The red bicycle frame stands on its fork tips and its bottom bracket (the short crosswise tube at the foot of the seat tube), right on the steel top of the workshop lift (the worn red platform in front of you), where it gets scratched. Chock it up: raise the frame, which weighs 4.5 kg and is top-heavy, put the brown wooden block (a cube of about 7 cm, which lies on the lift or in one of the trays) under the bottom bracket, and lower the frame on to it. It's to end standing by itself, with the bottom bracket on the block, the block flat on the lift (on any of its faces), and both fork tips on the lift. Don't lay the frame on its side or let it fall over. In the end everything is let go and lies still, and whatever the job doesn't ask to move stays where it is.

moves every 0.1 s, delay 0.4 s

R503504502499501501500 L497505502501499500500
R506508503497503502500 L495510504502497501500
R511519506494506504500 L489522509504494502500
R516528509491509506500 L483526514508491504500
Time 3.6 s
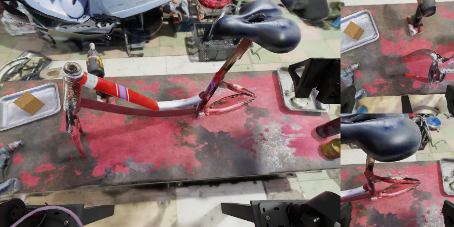C564 R575567305501555584600499499090 L400570304498589546600501503090

R514527508492508507500 L483519515510491504500
R513526509492508508495 L479517520512489505500
R513525510493508509495 L477516524514488506500
R516527512492510510500 L474523524514487506500
R510520510495507508500 L479513520512490505500
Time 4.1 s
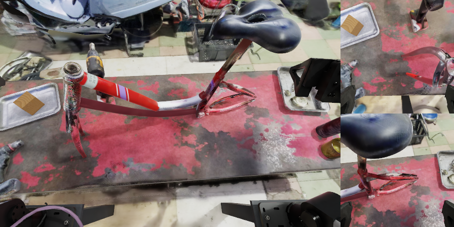C564 R579572307506560580600501492090 L398580304496590543600501507090

R509520511495507508500 L478511522514489505500
R511520512496507509500 L477512524515489506500
R517526515494510509500 L474522524514487506500
R511521512495507507500 L478513519512490505500
R510520512495507508495 L477512523513489505500
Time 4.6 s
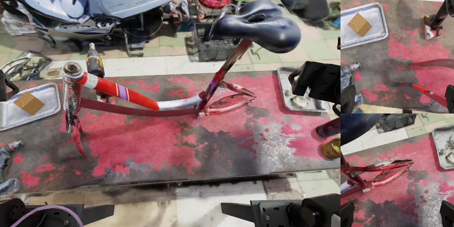C564 R586584310510571570598507479085 L392593309487587548598505518090

R512520513496508508495 L475516525514488506500
R518525515494511509500 L473526525513487506500
R512519512496508507500 L477518519510489505500
R511519512496508507500 L476513522512489505500
R513519513496509508500 L474512525515488506500
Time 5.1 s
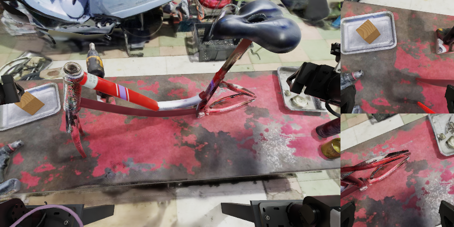C564 R592593313511578561594512468082 L386603313478581554595507529090

R518524515494511509500 L472523524514487506500
R513517513496508507500 L477518518511489505500
R512513516498508506495 L476513520513489506500
R514512518498509507495 L474511524515488507500
R519518520496511508500 L471520524515486507500
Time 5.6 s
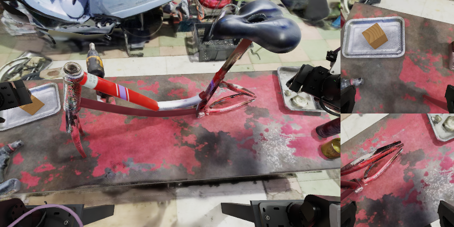C564 R598604316511586550588515455081 L380616318468576556591509540090

R515514516497509506500 L477515517512489505500
R513515514496508506500 L476512518513488506500
R514516515496509507500 L474510522515488507500
R519521518494511508500 L471520523515486507500
R514518512495509506500 L477514517512489505500
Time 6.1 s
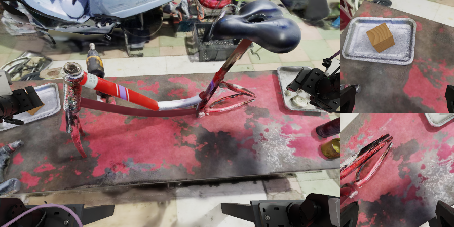C564 R605614319510591539580516443077 L374630323458572556586510551090

R509518513494509506495 L475509519514488506500
R505519516494509507495 L472506523516487507500
R507524520492511508500 L469516526516486508500
R505521511493509507500 L475510520513489506500
R498522510491510507500 L474508520515488507500
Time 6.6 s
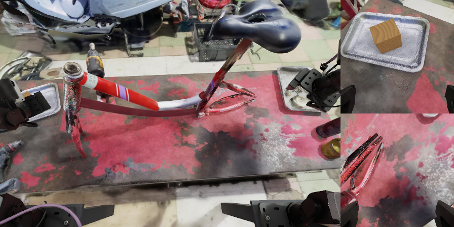C564 R611623323507595530572516433076 L368643326449567554579510561090

R492522514490511508500 L472507522516487507500
R489527522489512509500 L470517525516486508500
R490523513491509507500 L476513516512489506500
R485525510489509508500 L478509513512489506500
R482525513488511508500 L477507514512489506500
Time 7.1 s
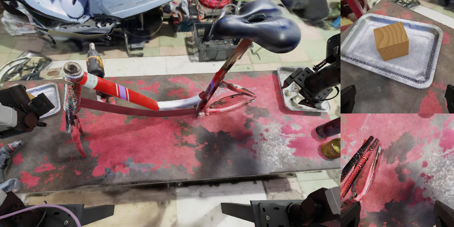C564 R613630330503597523563516424072 L362653331440559554571509570090

R481529522488512509500 L475513517513488506500
R478535521486513510500 L479514511510489505500
R477536516484514511500 L483510506508491504500
R479533514484513510500 L486503504507492503500
R483523505487510508500 L488499504507494503500
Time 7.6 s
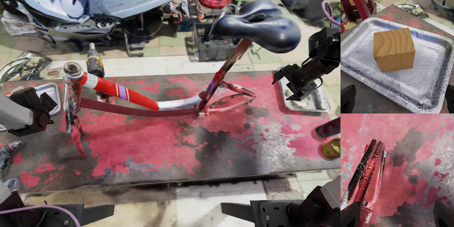C564 R610640340497599514553514416072 L355663337431551552563505578090

R484519500487509507500 L490497502506495502500
R485517497487508506500 L492498500504496502500
R486518501488508506500 L493498500504497502500
R487520497488506506500 L493498500503497502500
R487518491488505505500 L494499500503497501500
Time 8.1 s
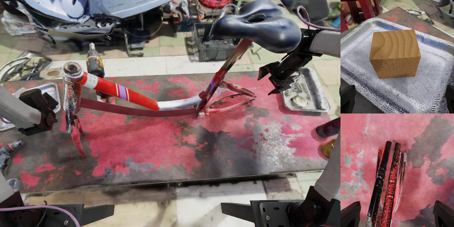C564 R605651352489599506540510409072 L352668340427546550557503582090

R489515490489505505500 L494499500503497501500
R490513491490504504500 L494499500503497501500
R490512493491503504500 L494499500503497501500
R490513493491503504500 L494499500503497501500
R490514491490503504500 L494499500503497501500
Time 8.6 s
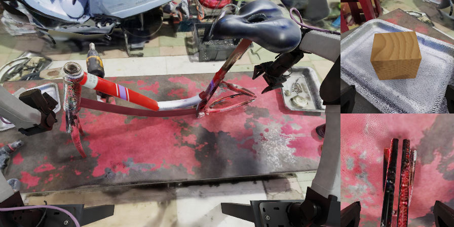C564 R602656357484599501533506406072 L352668340426545550557502582090

R491512489490502503500 L494499500503497501500
R493510487491502502500 L494499500503497501500
R493508485492501502500 L494499500502498501500
R494507485493501502500 L496500500
R494507486493500502500
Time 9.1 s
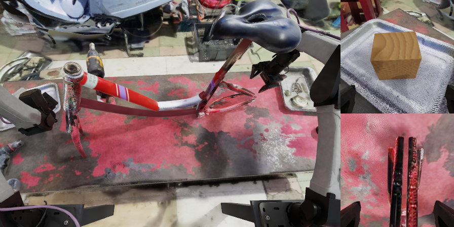C564 R600658360482598499529505404072 L352668340426545549556502583090

R494508486493500502500
R495507487493500502500
R495507487493500502500
R495507487493500502500
R495507488494500501500
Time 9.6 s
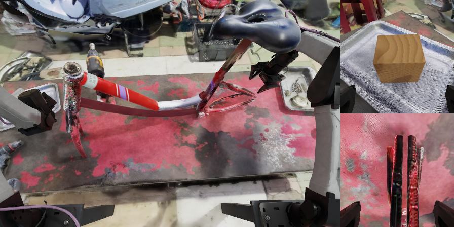C564 R600659359481598498528503404072 L350667340425544549555501584090

R495508488494500501500
R495508488494500501500
R495508488494500501500
R495508488494500501500
R496508488494500501500
R496508488494500501500
R497507489495500501500
R498507491495501501500
R498507491496501501500
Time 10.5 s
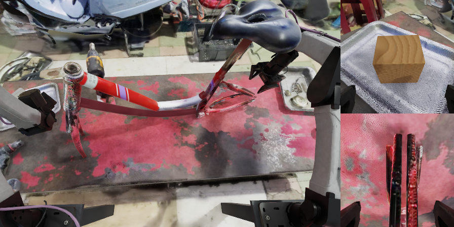C564 R599658359481598497529502404072 L350667340424544549555501584090

R498506492496501501500
R498506493496500501500
R499504494497500501500
R499504494497500501500
R499504495
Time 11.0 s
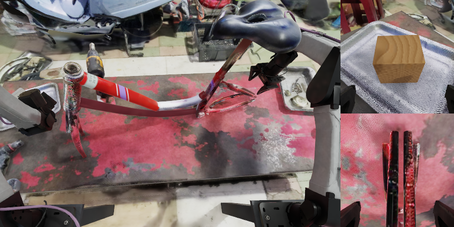C564 R599659358481598495528501404072 L350667340424544549555501584090

R499504495
R499504495
R498506496 L498500502500499501500
R497508496 L495500504
R496513497 L491502507501498502500
R495516498 L488505508502498503500
R493520500 L485510507502498505500
R493523502 L484512506502499506500
R493524502 L482512507502500508500
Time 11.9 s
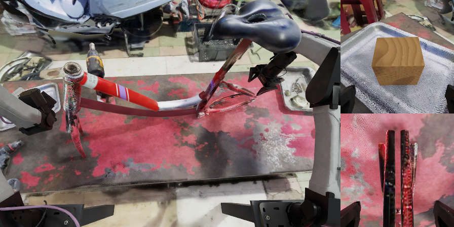C564 R599661357480598493528499404072 L349667341424543549554500584090

R494524500 L482508509503500508500
R496519500 L485503508503501507500
R497516499 L488501508503501507500
R498513500 L490500507503501506500
R498512499 L491501507503501506500
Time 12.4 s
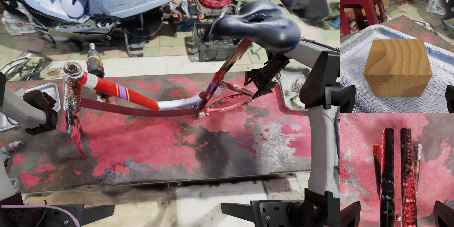C564 R597667356480598492529498404072 L344673345421537549552500585090

R497512499 L492502505502501505500
R497512498 L492501504501501504500
R497512497 L492501504501501504500
R497512497 L492501505501501504500
R497510497 L494501504501501503500
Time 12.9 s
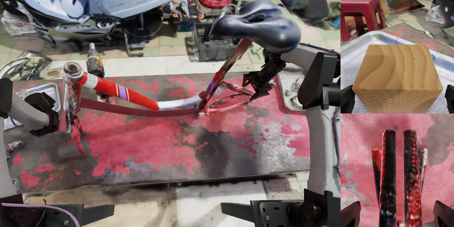C564 R596671357480598493528499404072 L340676347418529550552500585090

R498509497 L497501502
R498507497
R498507497 L499498502
R498506497 L499498502
R498506497 L499499501
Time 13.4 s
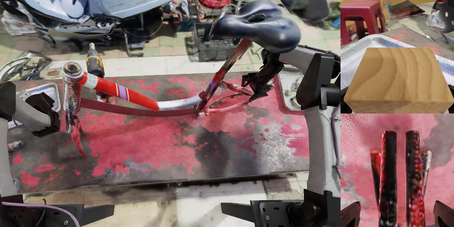C564 R595673357480598493528499404072 L337677349417525550552500586090

R498506497 L500499501
R498506497
R498506497
R498506497
R498506497
R499506497
R499505498
R499504498
R499504498
R499504498
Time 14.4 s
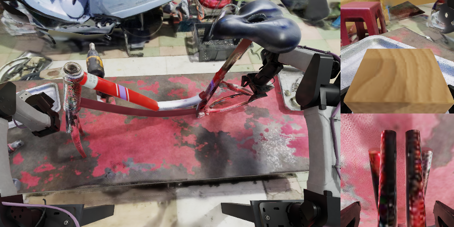C564 R595674356480598493528499404072 L337677349417524550552500586090

R499504498
R499504498
R499503498
R499504498
R499504498
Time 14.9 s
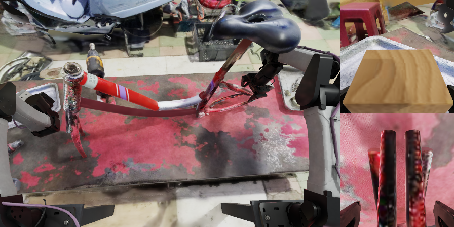C564 R595674356480598493528499404072 L337677349417524551552500585090

R499503498
R499503498
R499504498
R499503498
R499503498
R499503498499500500460 L500500500500500500460
R499503498499500500460 L500501500500500500460
R499504498499500500460 L500500500500500500460
R499503500500500501466 L500501500500500500460
R499503502501500500468 L500500500500500500460
R499503502501501500468
R499503502501501500468
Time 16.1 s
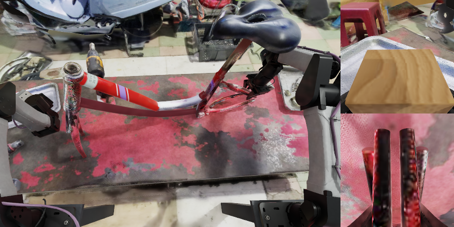C564 R595674355480598491529497404033 L337677349417524551553500585074

R499503502
R499503502
R499503502
R499503502
R499503502
R499503502
R499503502
R499503502
R499503502
R499503502
R499503501
R499503500 L499494503
R499503500 L498488506
R499503501 L500476511499502499490
R499503501 L502464515498504499490
R499503500 L510453516495506497490
R499503500 L516442518495508497490
R499503501 L517437518498508498490
R499503501 L522437515499509498490
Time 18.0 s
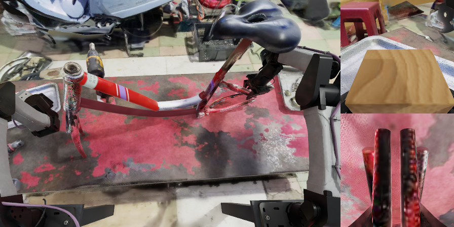C564 R595674355480598491529497404033 L337677349418526551553501585074

R499503500 L528442509498510497490
R499502500 L533448501495511496490
R499503500 L524457503497508497490
R499503500 L524458500498508498490
R499503500 L526459494497508498490
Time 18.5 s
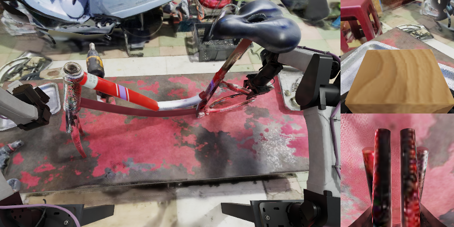C564 R595674355480598491529497404033 L342664349424537554560507580074

R499503500 L532458486495508497490
R499503500 L524461494498507498490
R499495505502501501490 L522459494500506499490
R499486511505501501490 L523462488499506499490
R499479516507500501490 L528464478496506498490
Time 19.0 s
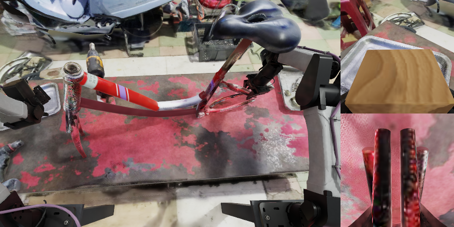C564 R595674355480598491529497404033 L353655343433549556568511572074

R499478516507500501490 L522467486498505499490
R499478516507500501490 L520465487499505500490
R499478516507500501490 L519466482498504500490
R499478516507500501490 L522465473496505500490
R499478516507500501490 L517469482498504501490
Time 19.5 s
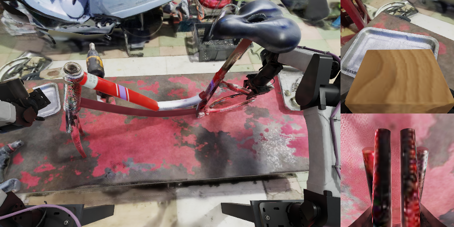C564 R595674355480598491529497404033 L362647335440557556574513566074

R499479515507500501490 L516468482498503502490
R499479515507500501490 L516468478497502502490
R499480515506500501490 L518465470496502503490
R499480515506500501490 L512468477498501503490
R499479515506500501490 L510468478498499505490
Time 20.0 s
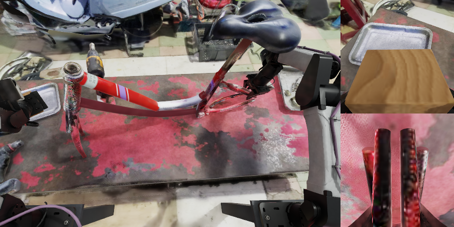C564 R595674355480598491529497404033 L369638326444561556577515562074

R499479515506500501490 L510468475497499505490
R499479515506500501490 L513464469496499506490
R499479515507500501490 L508468476498498506490
R499478516507500501490 L509469476498498506490
R499477516507500501490 L512471474497498506490
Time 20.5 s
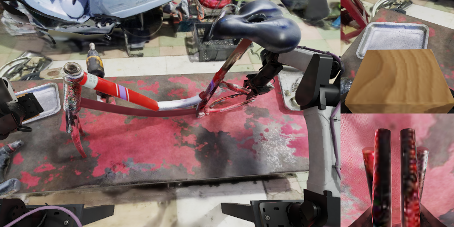C564 R595674355480598491529497404033 L375629317445563555579518558074

R499476517507500501490 L516465470498498506490
R499476517507500501490 L519460471501499505490
R499476517507500501490 L520462471502498504490
R499476517507500501490 L521462471502499503490
R499476517507500501490 L513470479502497503490
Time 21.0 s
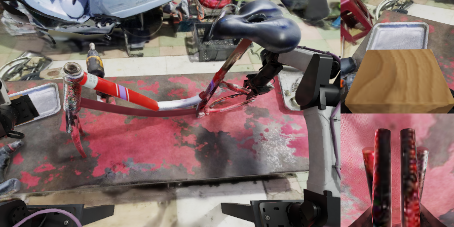C564 R595674355480598491529497404033 L381618309444562555580524555074

R499476517507500501490 L513467480504498502490
R499477517507500501490 L517466479506500501490
R499477517507500501490 L524461476507502500490
R500478517507500501490 L516464481508500500490
R500477517507500501490 L515468479507501499490
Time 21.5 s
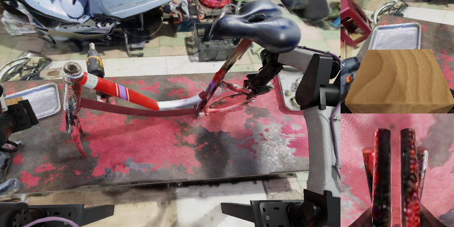C564 R595674355480598491529497404033 L391608301446561558583526550074

R499478517507500501490 L516472475506502498490
R499478517507500501490 L523470470507506497490
R499478517508500501490 L514471478507503497490
R499479516507500501490 L512473476507503496490
R499481514506500501490 L513476473506504495490
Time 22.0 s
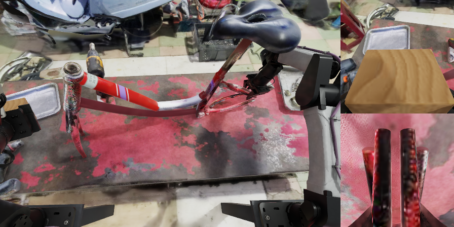C564 R595674355480598491529497404033 L401601294453560565588523542074

R499482513506500501490 L516477474506506495490
R499482513506500501490 L519477476506507493490
R499482513506500501490 L519478478505507493490
R499482513506500501490 L513480483505505495490
R499482513506500501490 L515484489505502496490
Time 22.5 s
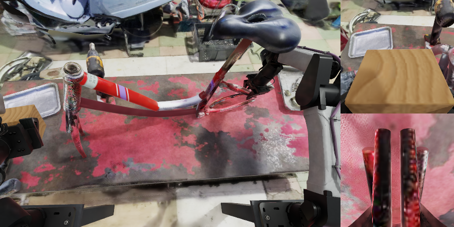C564 R595674355480598491529497404033 L414594286470561574595515527074

R499482513506500501490 L518489494504500498490
R499483513505500501490 L528490497504502498490
R499483513505500501490 L517488500505499497490
R499483513505500501490 L517488503507497497490
R499483512505500501490 L521491505508497497490
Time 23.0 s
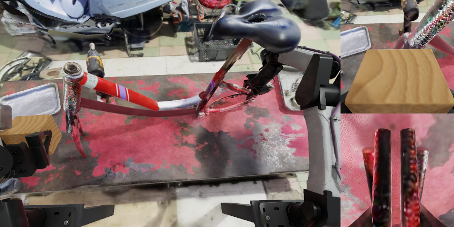C564 R595674355480598491529497404033 L426592279488564576599508509074

R499483513505500501490 L531493507508498498490
R499483512505500501490 L525492508508498498490
R499482513506500501490 L526492509509497496490
R499480514506500501490 L528493510509498496490
R500479515506500501490 L534495511509498497490
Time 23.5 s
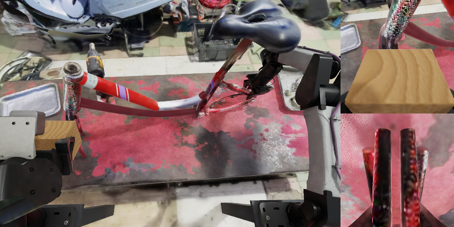C564 R595674355480598491529497404033 L438595277491566574599510503074

R500479515506500501490 L527492510509498497490
R500479515506500501490 L528493510510499496490
R500479515506500501490 L529494511511499496490
R500479515506500501490 L535499512510499498490
R500479515506500501490 L527495511510499498490
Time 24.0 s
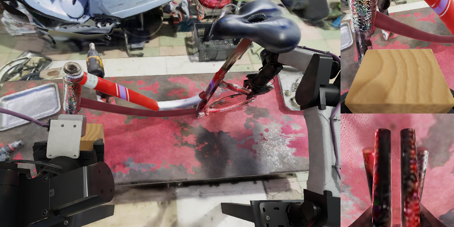C564 R595674356480598491529497404033 L451602279488567573599514502074

R499479515506500501490 L529494511510500497490
R500479515506500501490 L530495512511500496490
R500479515506500501490 L536500513511500498490
R500479515506500501490 L528496510510500498490
R500479515506500501490 L529496511511501497490
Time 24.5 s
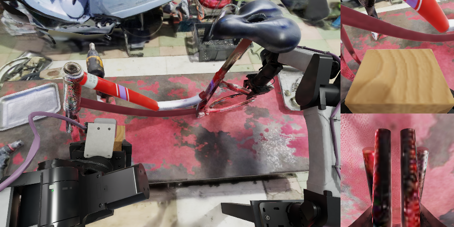C564 R595674356480598491529497404033 L463610281489566574599515502074

R500479515506500501490 L530496512511501497490
R500479515506500501490 L536502513512501498490
R500479515506500501490 L529498510511501499490
R500480514506500501490 L529498510511502499490
R499482513506500501490 L530497511511502498490
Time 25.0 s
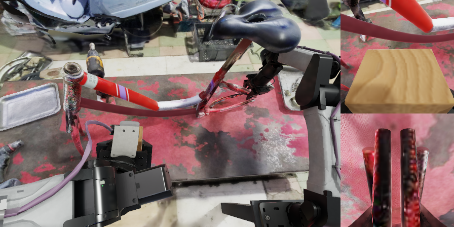C564 R595674356480598491529497404033 L475617283491564576599513501074

R499483512505500501490 L536502513512503499490
R499483512505500501490 L528498510511502499490
R499483512505500501490 L528499510511503499490
R499483512505500501490 L530499511512503499490
R499483512505500501490 L536504512513503499490
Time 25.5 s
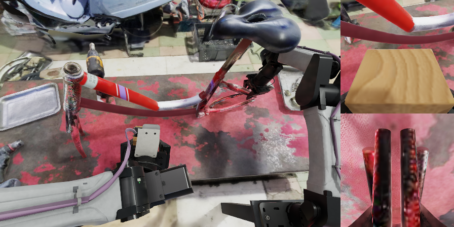C564 R595674356480598491529497404033 L486626286494562578599512499074

R499483512505500501490 L529500510512502499490
R499483512505500501490 L529500509512502499490
R499483512505500501490 L531500510512502498490
R499483512505500501490 L536505511513502498490
R499483512505500501490 L528500508512502498490
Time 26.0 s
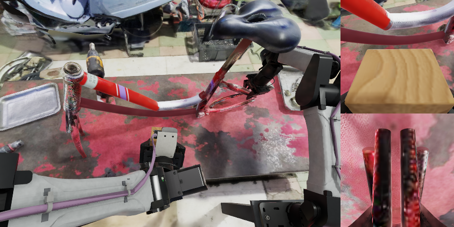C564 R595674356480598491529497404033 L497636288498559581599511495074

R499483512505500501490 L527501508512502498490
R499483512505500501490 L529501509513502498490
R499483512505500501490 L536506510514501497490
R499483512505500501490 L528502507513501497490
R499482513505500501490 L526502506513501497490
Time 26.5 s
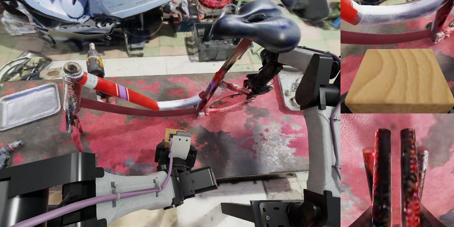C564 R595674356480598491529497404033 L508645290502555583599510491074

R500480514506500501490 L527502507514501497490
R500479514506500501490 L534507509515501496490
R500479514506500501490 L527502506513500496490
R500479515506500501490 L525503504514500496490
R500479515506500501490 L525502504515500495490
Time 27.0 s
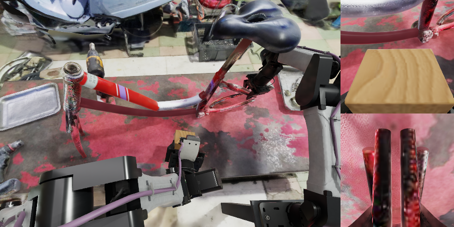C564 R595674356480598491529497404033 L517656292507550587599508487074

R500479514506500501490 L528504505515500494490
R500479514506500501490 L522501503513499495490
R500479515506500501490 L518496502513498496490
R500479515506500501490 L517491502513498495490
R500479515506500501490 L516490501512497494490
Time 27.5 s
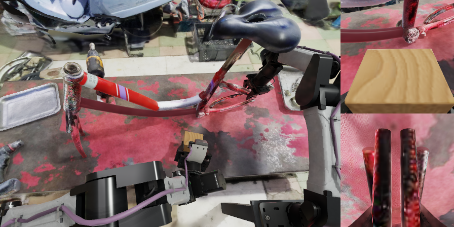C564 R595674356480598491529497404033 L527667294513541590598506483074

R500479514506500501490 L512491500510497495490
R500479514506500501490 L510490500509497496490
R500479514506500501490 L509487500508497496490
R500479514506500501490 L508487500508497496490
R500479514506500501490 L508488499508497496490
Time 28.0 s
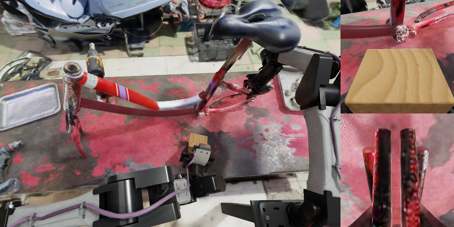C564 R595674356480598491529497404033 L532674295516534593598504481074

R500479514506500501490 L508490498508497496490
R500479514506500501490 L507490498507496497490
R500479514506500501490 L506489498506497497490
R500479514506500501490 L504488498505497498490
R500479514506500501490 L503488497504497498490
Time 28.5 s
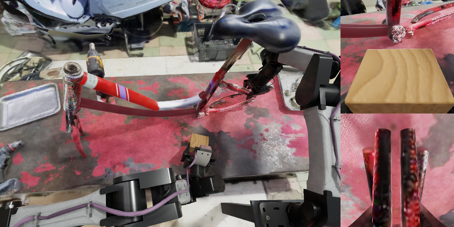C564 R595674356480598491529497404033 L534676296518529594598503481074

R500479514506500501490 L503488497504497499490
R500479514506500501490 L503488497504497499490
R500479514506500501490 L503488497504497499490
R500479514506500501490 L503488498504497499490
R500479514506500501490 L503488498504497499490
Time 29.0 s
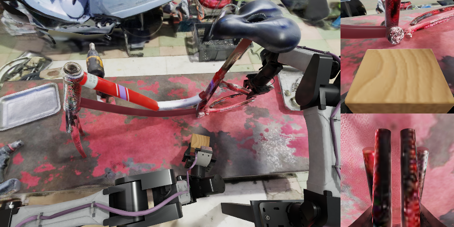C564 R595674356480598491529497404033 L535677296518527595598502481074

R500479514506500501490 L503488497504497498490
R500479514506500501490 L502488497504497498490
R500479514506500501490 L503488497504497498490
R500479514506500501490 L503488497504497498490
R500479514506500501490 L503488497504497498490
R500479514506500501490 L503488497504497498490
R500479514506500501490 L503488497504497499490
R500479514506500501490 L503488497504497499490
R500479514506500501490 L503488498504497499490
R500479514506500501490 L503488497504497498490
R500479514506500501490 L502488497504497498490
R500479514506500501490 L503488497504497498490
R500479514506500501490 L503488497504497498490
R500479514506500501490 L503488497504497498490
R500479514506500501490 L503488497503497499490
R500479514506500501490 L503488497503497499490
R500479514506500501490 L502488498503497499490
R501479513507501501490 L502488498503497499490
R501478511507501501490 L503488497503497499490
R504477506508502500490 L503488497503497499490
R506476501509504500490 L503488497503497499490
R509474494509505500490 L502488497503497499490
R510473491509504500490 L503488497503497499490
R510471491510504500490 L503488498503497498490
R510468493511504500490 L503488499503497498490
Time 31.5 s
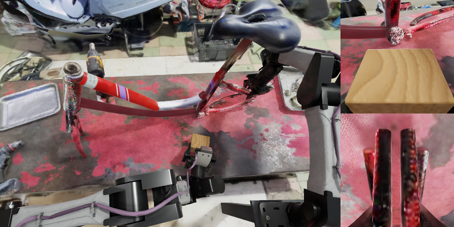C564 R595674355481598494528499404033 L535677296518526595598502481074

R508462494511504499490 L502489500503497498490
R507456496511504498490 L502489499503497498490
R506448498511503497490 L502489499503498498490
R506439500511503496490 L502489499503498498490
R503428503512503494490 L503489499503498498490
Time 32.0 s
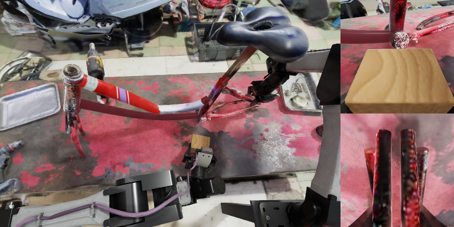C564 R598674345481598496522501402033 L535676295517526595598503481074

R501420505513503493490 L502489499503498498490
R501425510512502494490 L502489499503498498490
R498422511512501494490 L502489499503498498490
R496424510511501494490 L502490499503498498490
R494429507511501495490 L502490499503498498490
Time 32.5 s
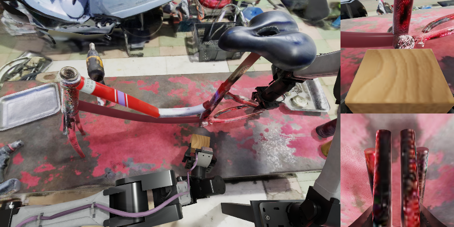C564 R599671337483599498517501401033 L535676295517526595598503482074

R494437505510501496490 L502490499502498498490
R500500500500500500490 L502491499502498498490
R500500500500500500490 L502492500502498498490
R502510504 L502492500502498498490
R503515506 L502492499
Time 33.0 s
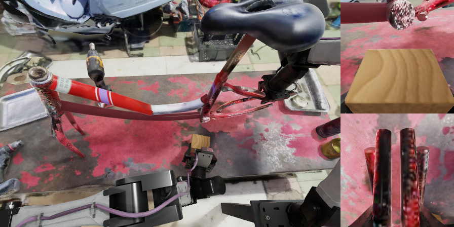C564 R596648335493600502516503401033 L535676295517525595598503482074

R504519507 L503492499
R505524508 L503492499
R506528509 L503492500
R507533510 L502492500
R508537510 L502492500
R508539511 L502492500
R508538511 L503492500
R508538511 L502492500
R509538512 L503492500
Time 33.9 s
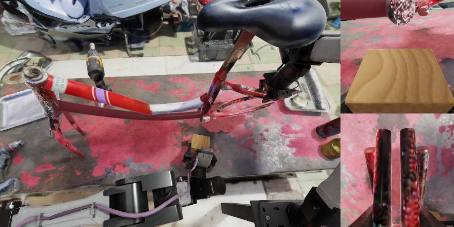C564 R596646335494600501516502401033 L535676295517524596598503482074

R510538512 L503493499
R510533511502500497490 L503493499
R510528511502500497490 L503493499
R509523510502500496490 L503493500
R508521509502500496490 L503493500
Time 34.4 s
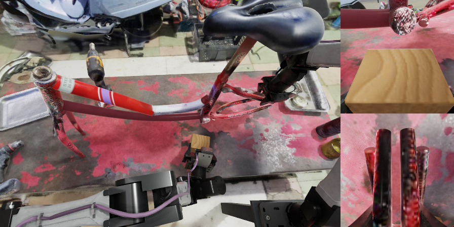C564 R597653335491600501516502401033 L535675295516524596598503483074

R508521509502500496490 L503493500
R508521509502500496490 L502495500
R508521509502500496490 L501499500500500500490
R508521509502500496490 L500500501
R508521509502500496490
R509521509502500496490
R508521509502500496490
R508521509502500496490
R508521509502500496490
R508521509502500496490
R508521509502500496490
R508521509502500496490
R508521509502500496490
R506516507501500497490
R502505503501500499490
R500500500500500500490
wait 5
R500499500
R500497500
R499491500501500499490
R499485500
R498478499502500498490
R497471499503500497490
R497466499504501497490
R497465499504501497490
R498467500505500498490
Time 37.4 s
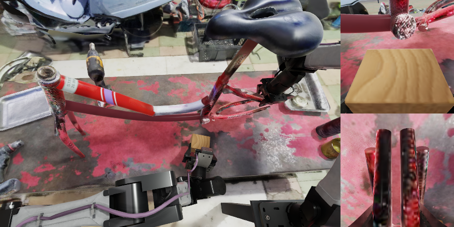C564 R597655336490599501516503401033 L535675295516524596598503483074

R499469502505500498490
R499470503506500499490
R498469504506500499490
R498469505507500500490
R499470507507499500490
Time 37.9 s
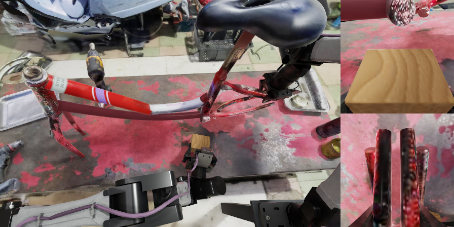C564 R595645334495600502515503401033 L535675295516524596598503483074

R500474508507499500490
R501479510507499500490
R502484511507499500490
R503487512507499500490
R503488513507498500490
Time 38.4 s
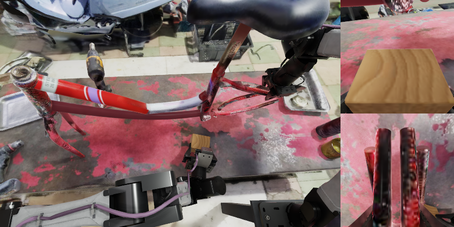C564 R594637333497600503514503401033 L535675295516524596598503483074

R504488513507498500490
R504488513507498500490
R504488513507498500490
R503488513507498500490
R503488513507498500490
R504488513507498500490 L501500504
R504488513507498500490 L501501508
R503488513507498500490 L504501517500498499490
R503488513507498500490 L505502527501497499490
R504488513507498500490 L505503535501496499490
R503488513507498500490 L502505538500496501490
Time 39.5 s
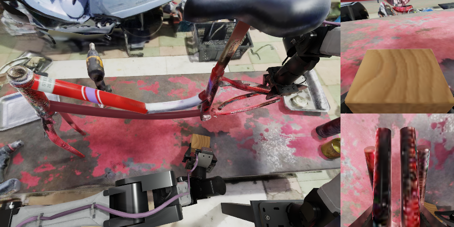C564 R593635332497600503514503401033 L535675295516524596598503482074

R503488513507498500490 L501506535
R503488513507498500490 L502507532
R504488513507498500490 L503507529499501503490
R504488513507498500490 L504508529499502503490
R503488513507498500490 L504508529499502503490
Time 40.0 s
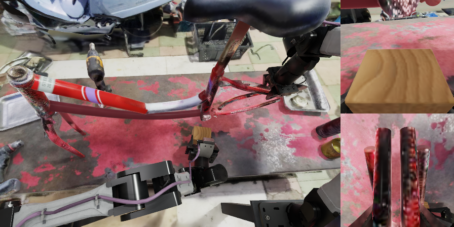C564 R593635332497600503514503401033 L538675306513522597599499487074

R503488513507498500490 L504507529499502503490
R503488513507498500490 L503508524499501503490
R504488513507498500490 L503509519499502502490
R503488513507498500490 L503511510499502502490
R503488513507498500490 L502512504499502502490
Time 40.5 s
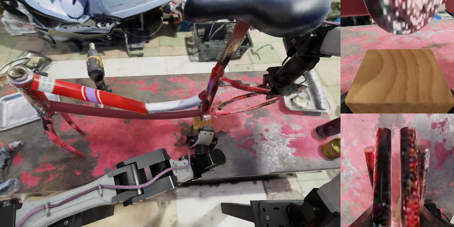C564 R593635332497600503514503401033 L539676318512522597599499488074

R504488513507498500490 L501512502
R504488513507498500490 L499513501498501502490
R503493510505498500490 L498513500498501502490
R503497507503498500490 L498513500498501502490
R503504504501498500490 L497513500498501502490
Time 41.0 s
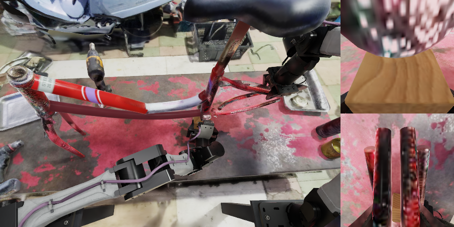C564 R593635332497600503514503401033 L540677323512521597599500488074

R503512500499498501490 L497513500498501502490
R504518499498498502490 L497513500498501502516
R505523498497498502490 L497513500498501502516
R506528498497498503490 L497513500498501502515
R507533498497498503490 L497513500497501503500
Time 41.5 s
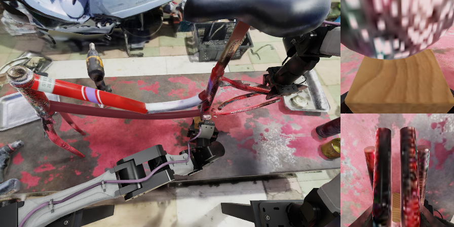C564 R593635332497600503514503401033 L541677324512521597599500488074

R507537498496498504490 L496514499497501503500
R507540498496498504490 L496513499497501503500
R507543498495498505490 L496510493498501502500
R507544497495498505490 L495508487498501502500
R506543494494498504490 L494505479498501502500
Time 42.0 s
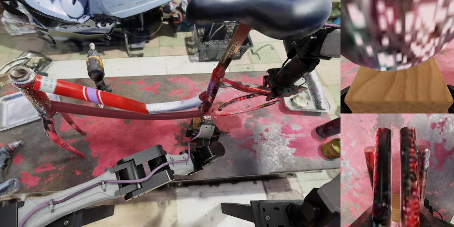C564 R594637331496600503514503401033 L541677324512521597599500488089

R505542491493498504490 L494498475
R503541487491498503490 L500484470
R502541483490498503490 L505471470501500496500
R500542478488498503490 L507464469502499494500
R499542474487498502490 L506463468502499493500
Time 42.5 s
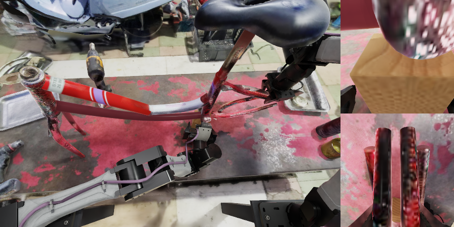C564 R596644332493600502514503401033 L537682321511524596599504487089

R498543470485498502490 L503469472501498494500
R499545466483499502490 L501474476501498495500
R498543465483499501490 L500480487501498496500
R498545463482499501490 L499485494500497498500
R498540466483499501490 L499487498
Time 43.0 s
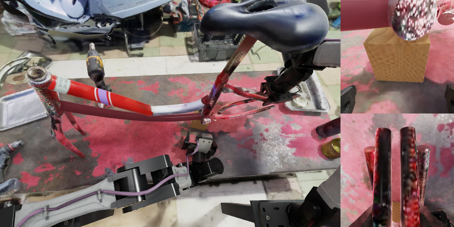C564 R597648332490600502514503401033 L536678308513524596599505485089

R499536469484499501490 L500487499
R499532471485499501490 L502486499
R499530472486498501490 L503486499
R499527475487499501490 L503486499
R500525477488499501490 L503485499
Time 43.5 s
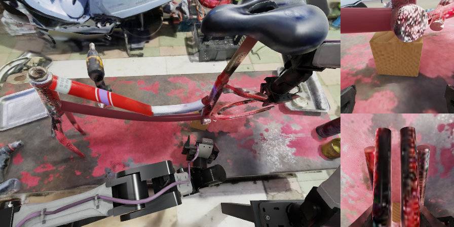C564 R597649332490600502514503401033 L536676304513524596599503486089

R500522478488499500490 L503485499
R500522478489499500490 L503485499
R500522478488499500490 L503485499
R500522478488499500490 L503485499
R500522478489499500490 L503487499
R500522478488498500490 L502492499
R500522478488498501490 L499500498
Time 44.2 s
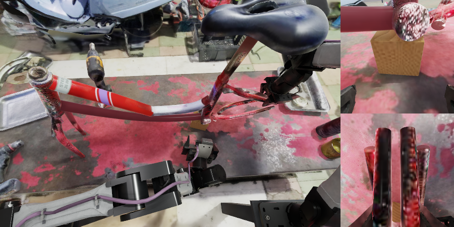C564 R597649332490600502514503401033 L536676304512524596599503487089

R500522478488499500490 L498504497
R500521479489499500490 L498505497
R500519480489499500490 L498505497
R500519479489499500490 L498504498
R500519480489499500490 L498504498
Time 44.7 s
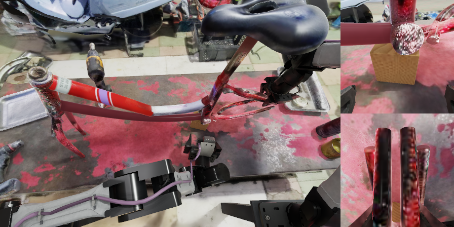C564 R597649332490600502514503401033 L537672304512523597599500488089

R500519480489498500490 L498504498
R500519480489498500490 L498504498
R500519480489499500490 L498504498
R500519479489499500490 L498504498
R500519479489499500490 L499503498
R500519480489499500490 L500502499
R500519480489499500490 L500502499
R500519480489498500490 L499502500
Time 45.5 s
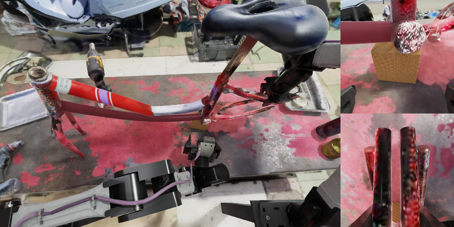C564 R597649332490600502514503401033 L537672304511523597599501488089

R500519479489498500490 L499502500
R500519480489499500490 L500502500
R500519480489499500490
R500519480489499500490
R500519480489499500490
R500519480489498500490
R500519480489498500490
R500519479489499500490
R500519480489499500490
R500519480489499500490
R499518482491499501490
R499517485493500501490
R498517487494500501490
R498517486493500501490
R498517485493500501490
R498517485493500501490
R498517485493500501490
R498517485493500501490
R498517485493500501490
R498514488494500501490 L499502500
R499511490495500500490 L499502499
R499510490495500500490 L499502499
R499511490495500500490 L499502499
R499511490495500500490 L499502499
R499511490495500500490 L499502499
R499511490495500500490 L499502499
R499511490495500500490 L499502499
R499510491496500500490 L499502500
R499510491496500500490 L499502500
R499510491496500500490 L499502500
R499510491496500500490 L499502500
R499510491496500500490 L499502500
R499510491496500500490 L499502500
R499510491496500500490
R499509491496500500490
R499509491496500500490
R499509491496500500490 L499502500
R499509492496500500490 L499502500
R499509492496500500490
R499509492496500500490
R499509493497500500490
R499509493497500500490
R499509493497500500490
R499509492496500500490
R499509492496500500531
R499509492496500500531
R500509493496500500528
R507510492496500497500
R510510492496500496500
R511511492496500495500
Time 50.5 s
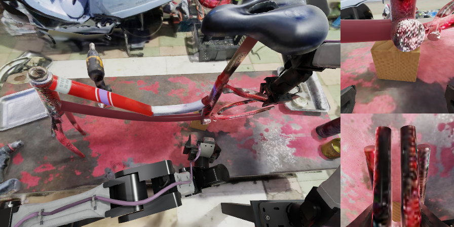C564 R596649332488599502514504401048 L537673304512523597599502488089

R512511491496500495500
R512511491496500495518
R512511491496500495518
R512510492496500494509
R512510492496500494500
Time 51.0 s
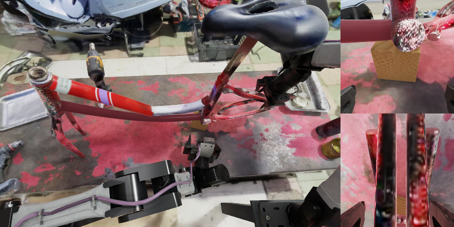C564 R593648333485599503514505401063 L537673304512523597599502488089

R512510492496500494500
R513510492496500494500
R513509494497500494500
R512507495497500495500
R513503498499500495500
R514499500500500494500
R522489502500500494500
R529479504500500494500
R538469505499500494500
R543465504499499495500
R538470499497498495500
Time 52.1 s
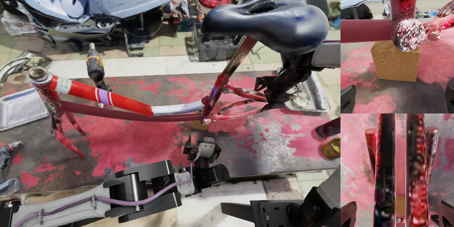C564 R593648333485599503514505401080 L537673304512523597599502488089

R531477494495498495500
R520490490494497496500
R514498489494497496500
R511503489494498496500
R512503492495498495500
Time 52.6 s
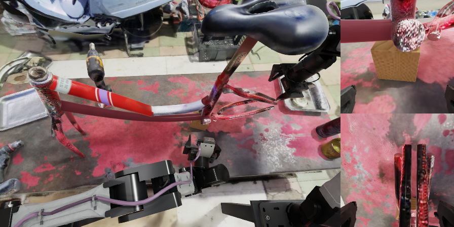C564 R604635338486599508511510401080 L537673304512523597599502488089

R512503494496499495500
R513503496497499495500
R513503497498499495500
R513503497498499495500
R513503497498499495500
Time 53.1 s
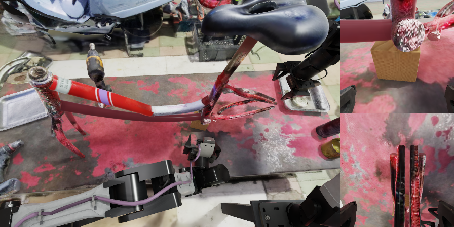C564 R605633336485599505513507401080 L537673304512523597599502488089

R513503497498499495500
R513503497498499495500
R511503497498499495500
R508503498498499497500
R504503499
R502503499
R502503499
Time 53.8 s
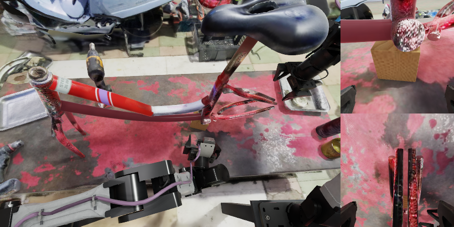C564 R606633336487599504513506401080 L537673304512523597599502488089

R502504498
R502504498
R502504498
R501504499
R501504499
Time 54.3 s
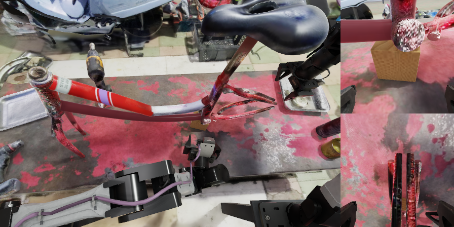C564 R608633336489599504514506401080 L537673304512523597599502488089

R501504499
R501504499
R501504499
R501504499
R500504499
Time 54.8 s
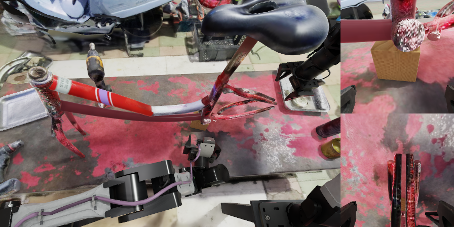C564 R608633336489599504514505401080 L537673304512523597599502488089

R500505499
R499505499
R499505499
R499505499
R499505499
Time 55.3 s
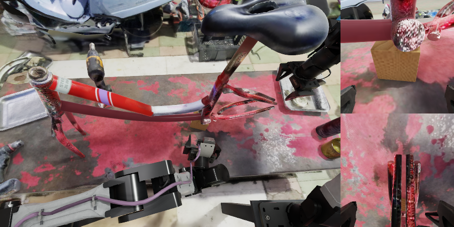C564 R608633336489599504514505401080 L537673304512523597599502488089

R500505499
R499505499
R499504499
R500504499
R500504499
R499504499
R499504499
R499504499
done
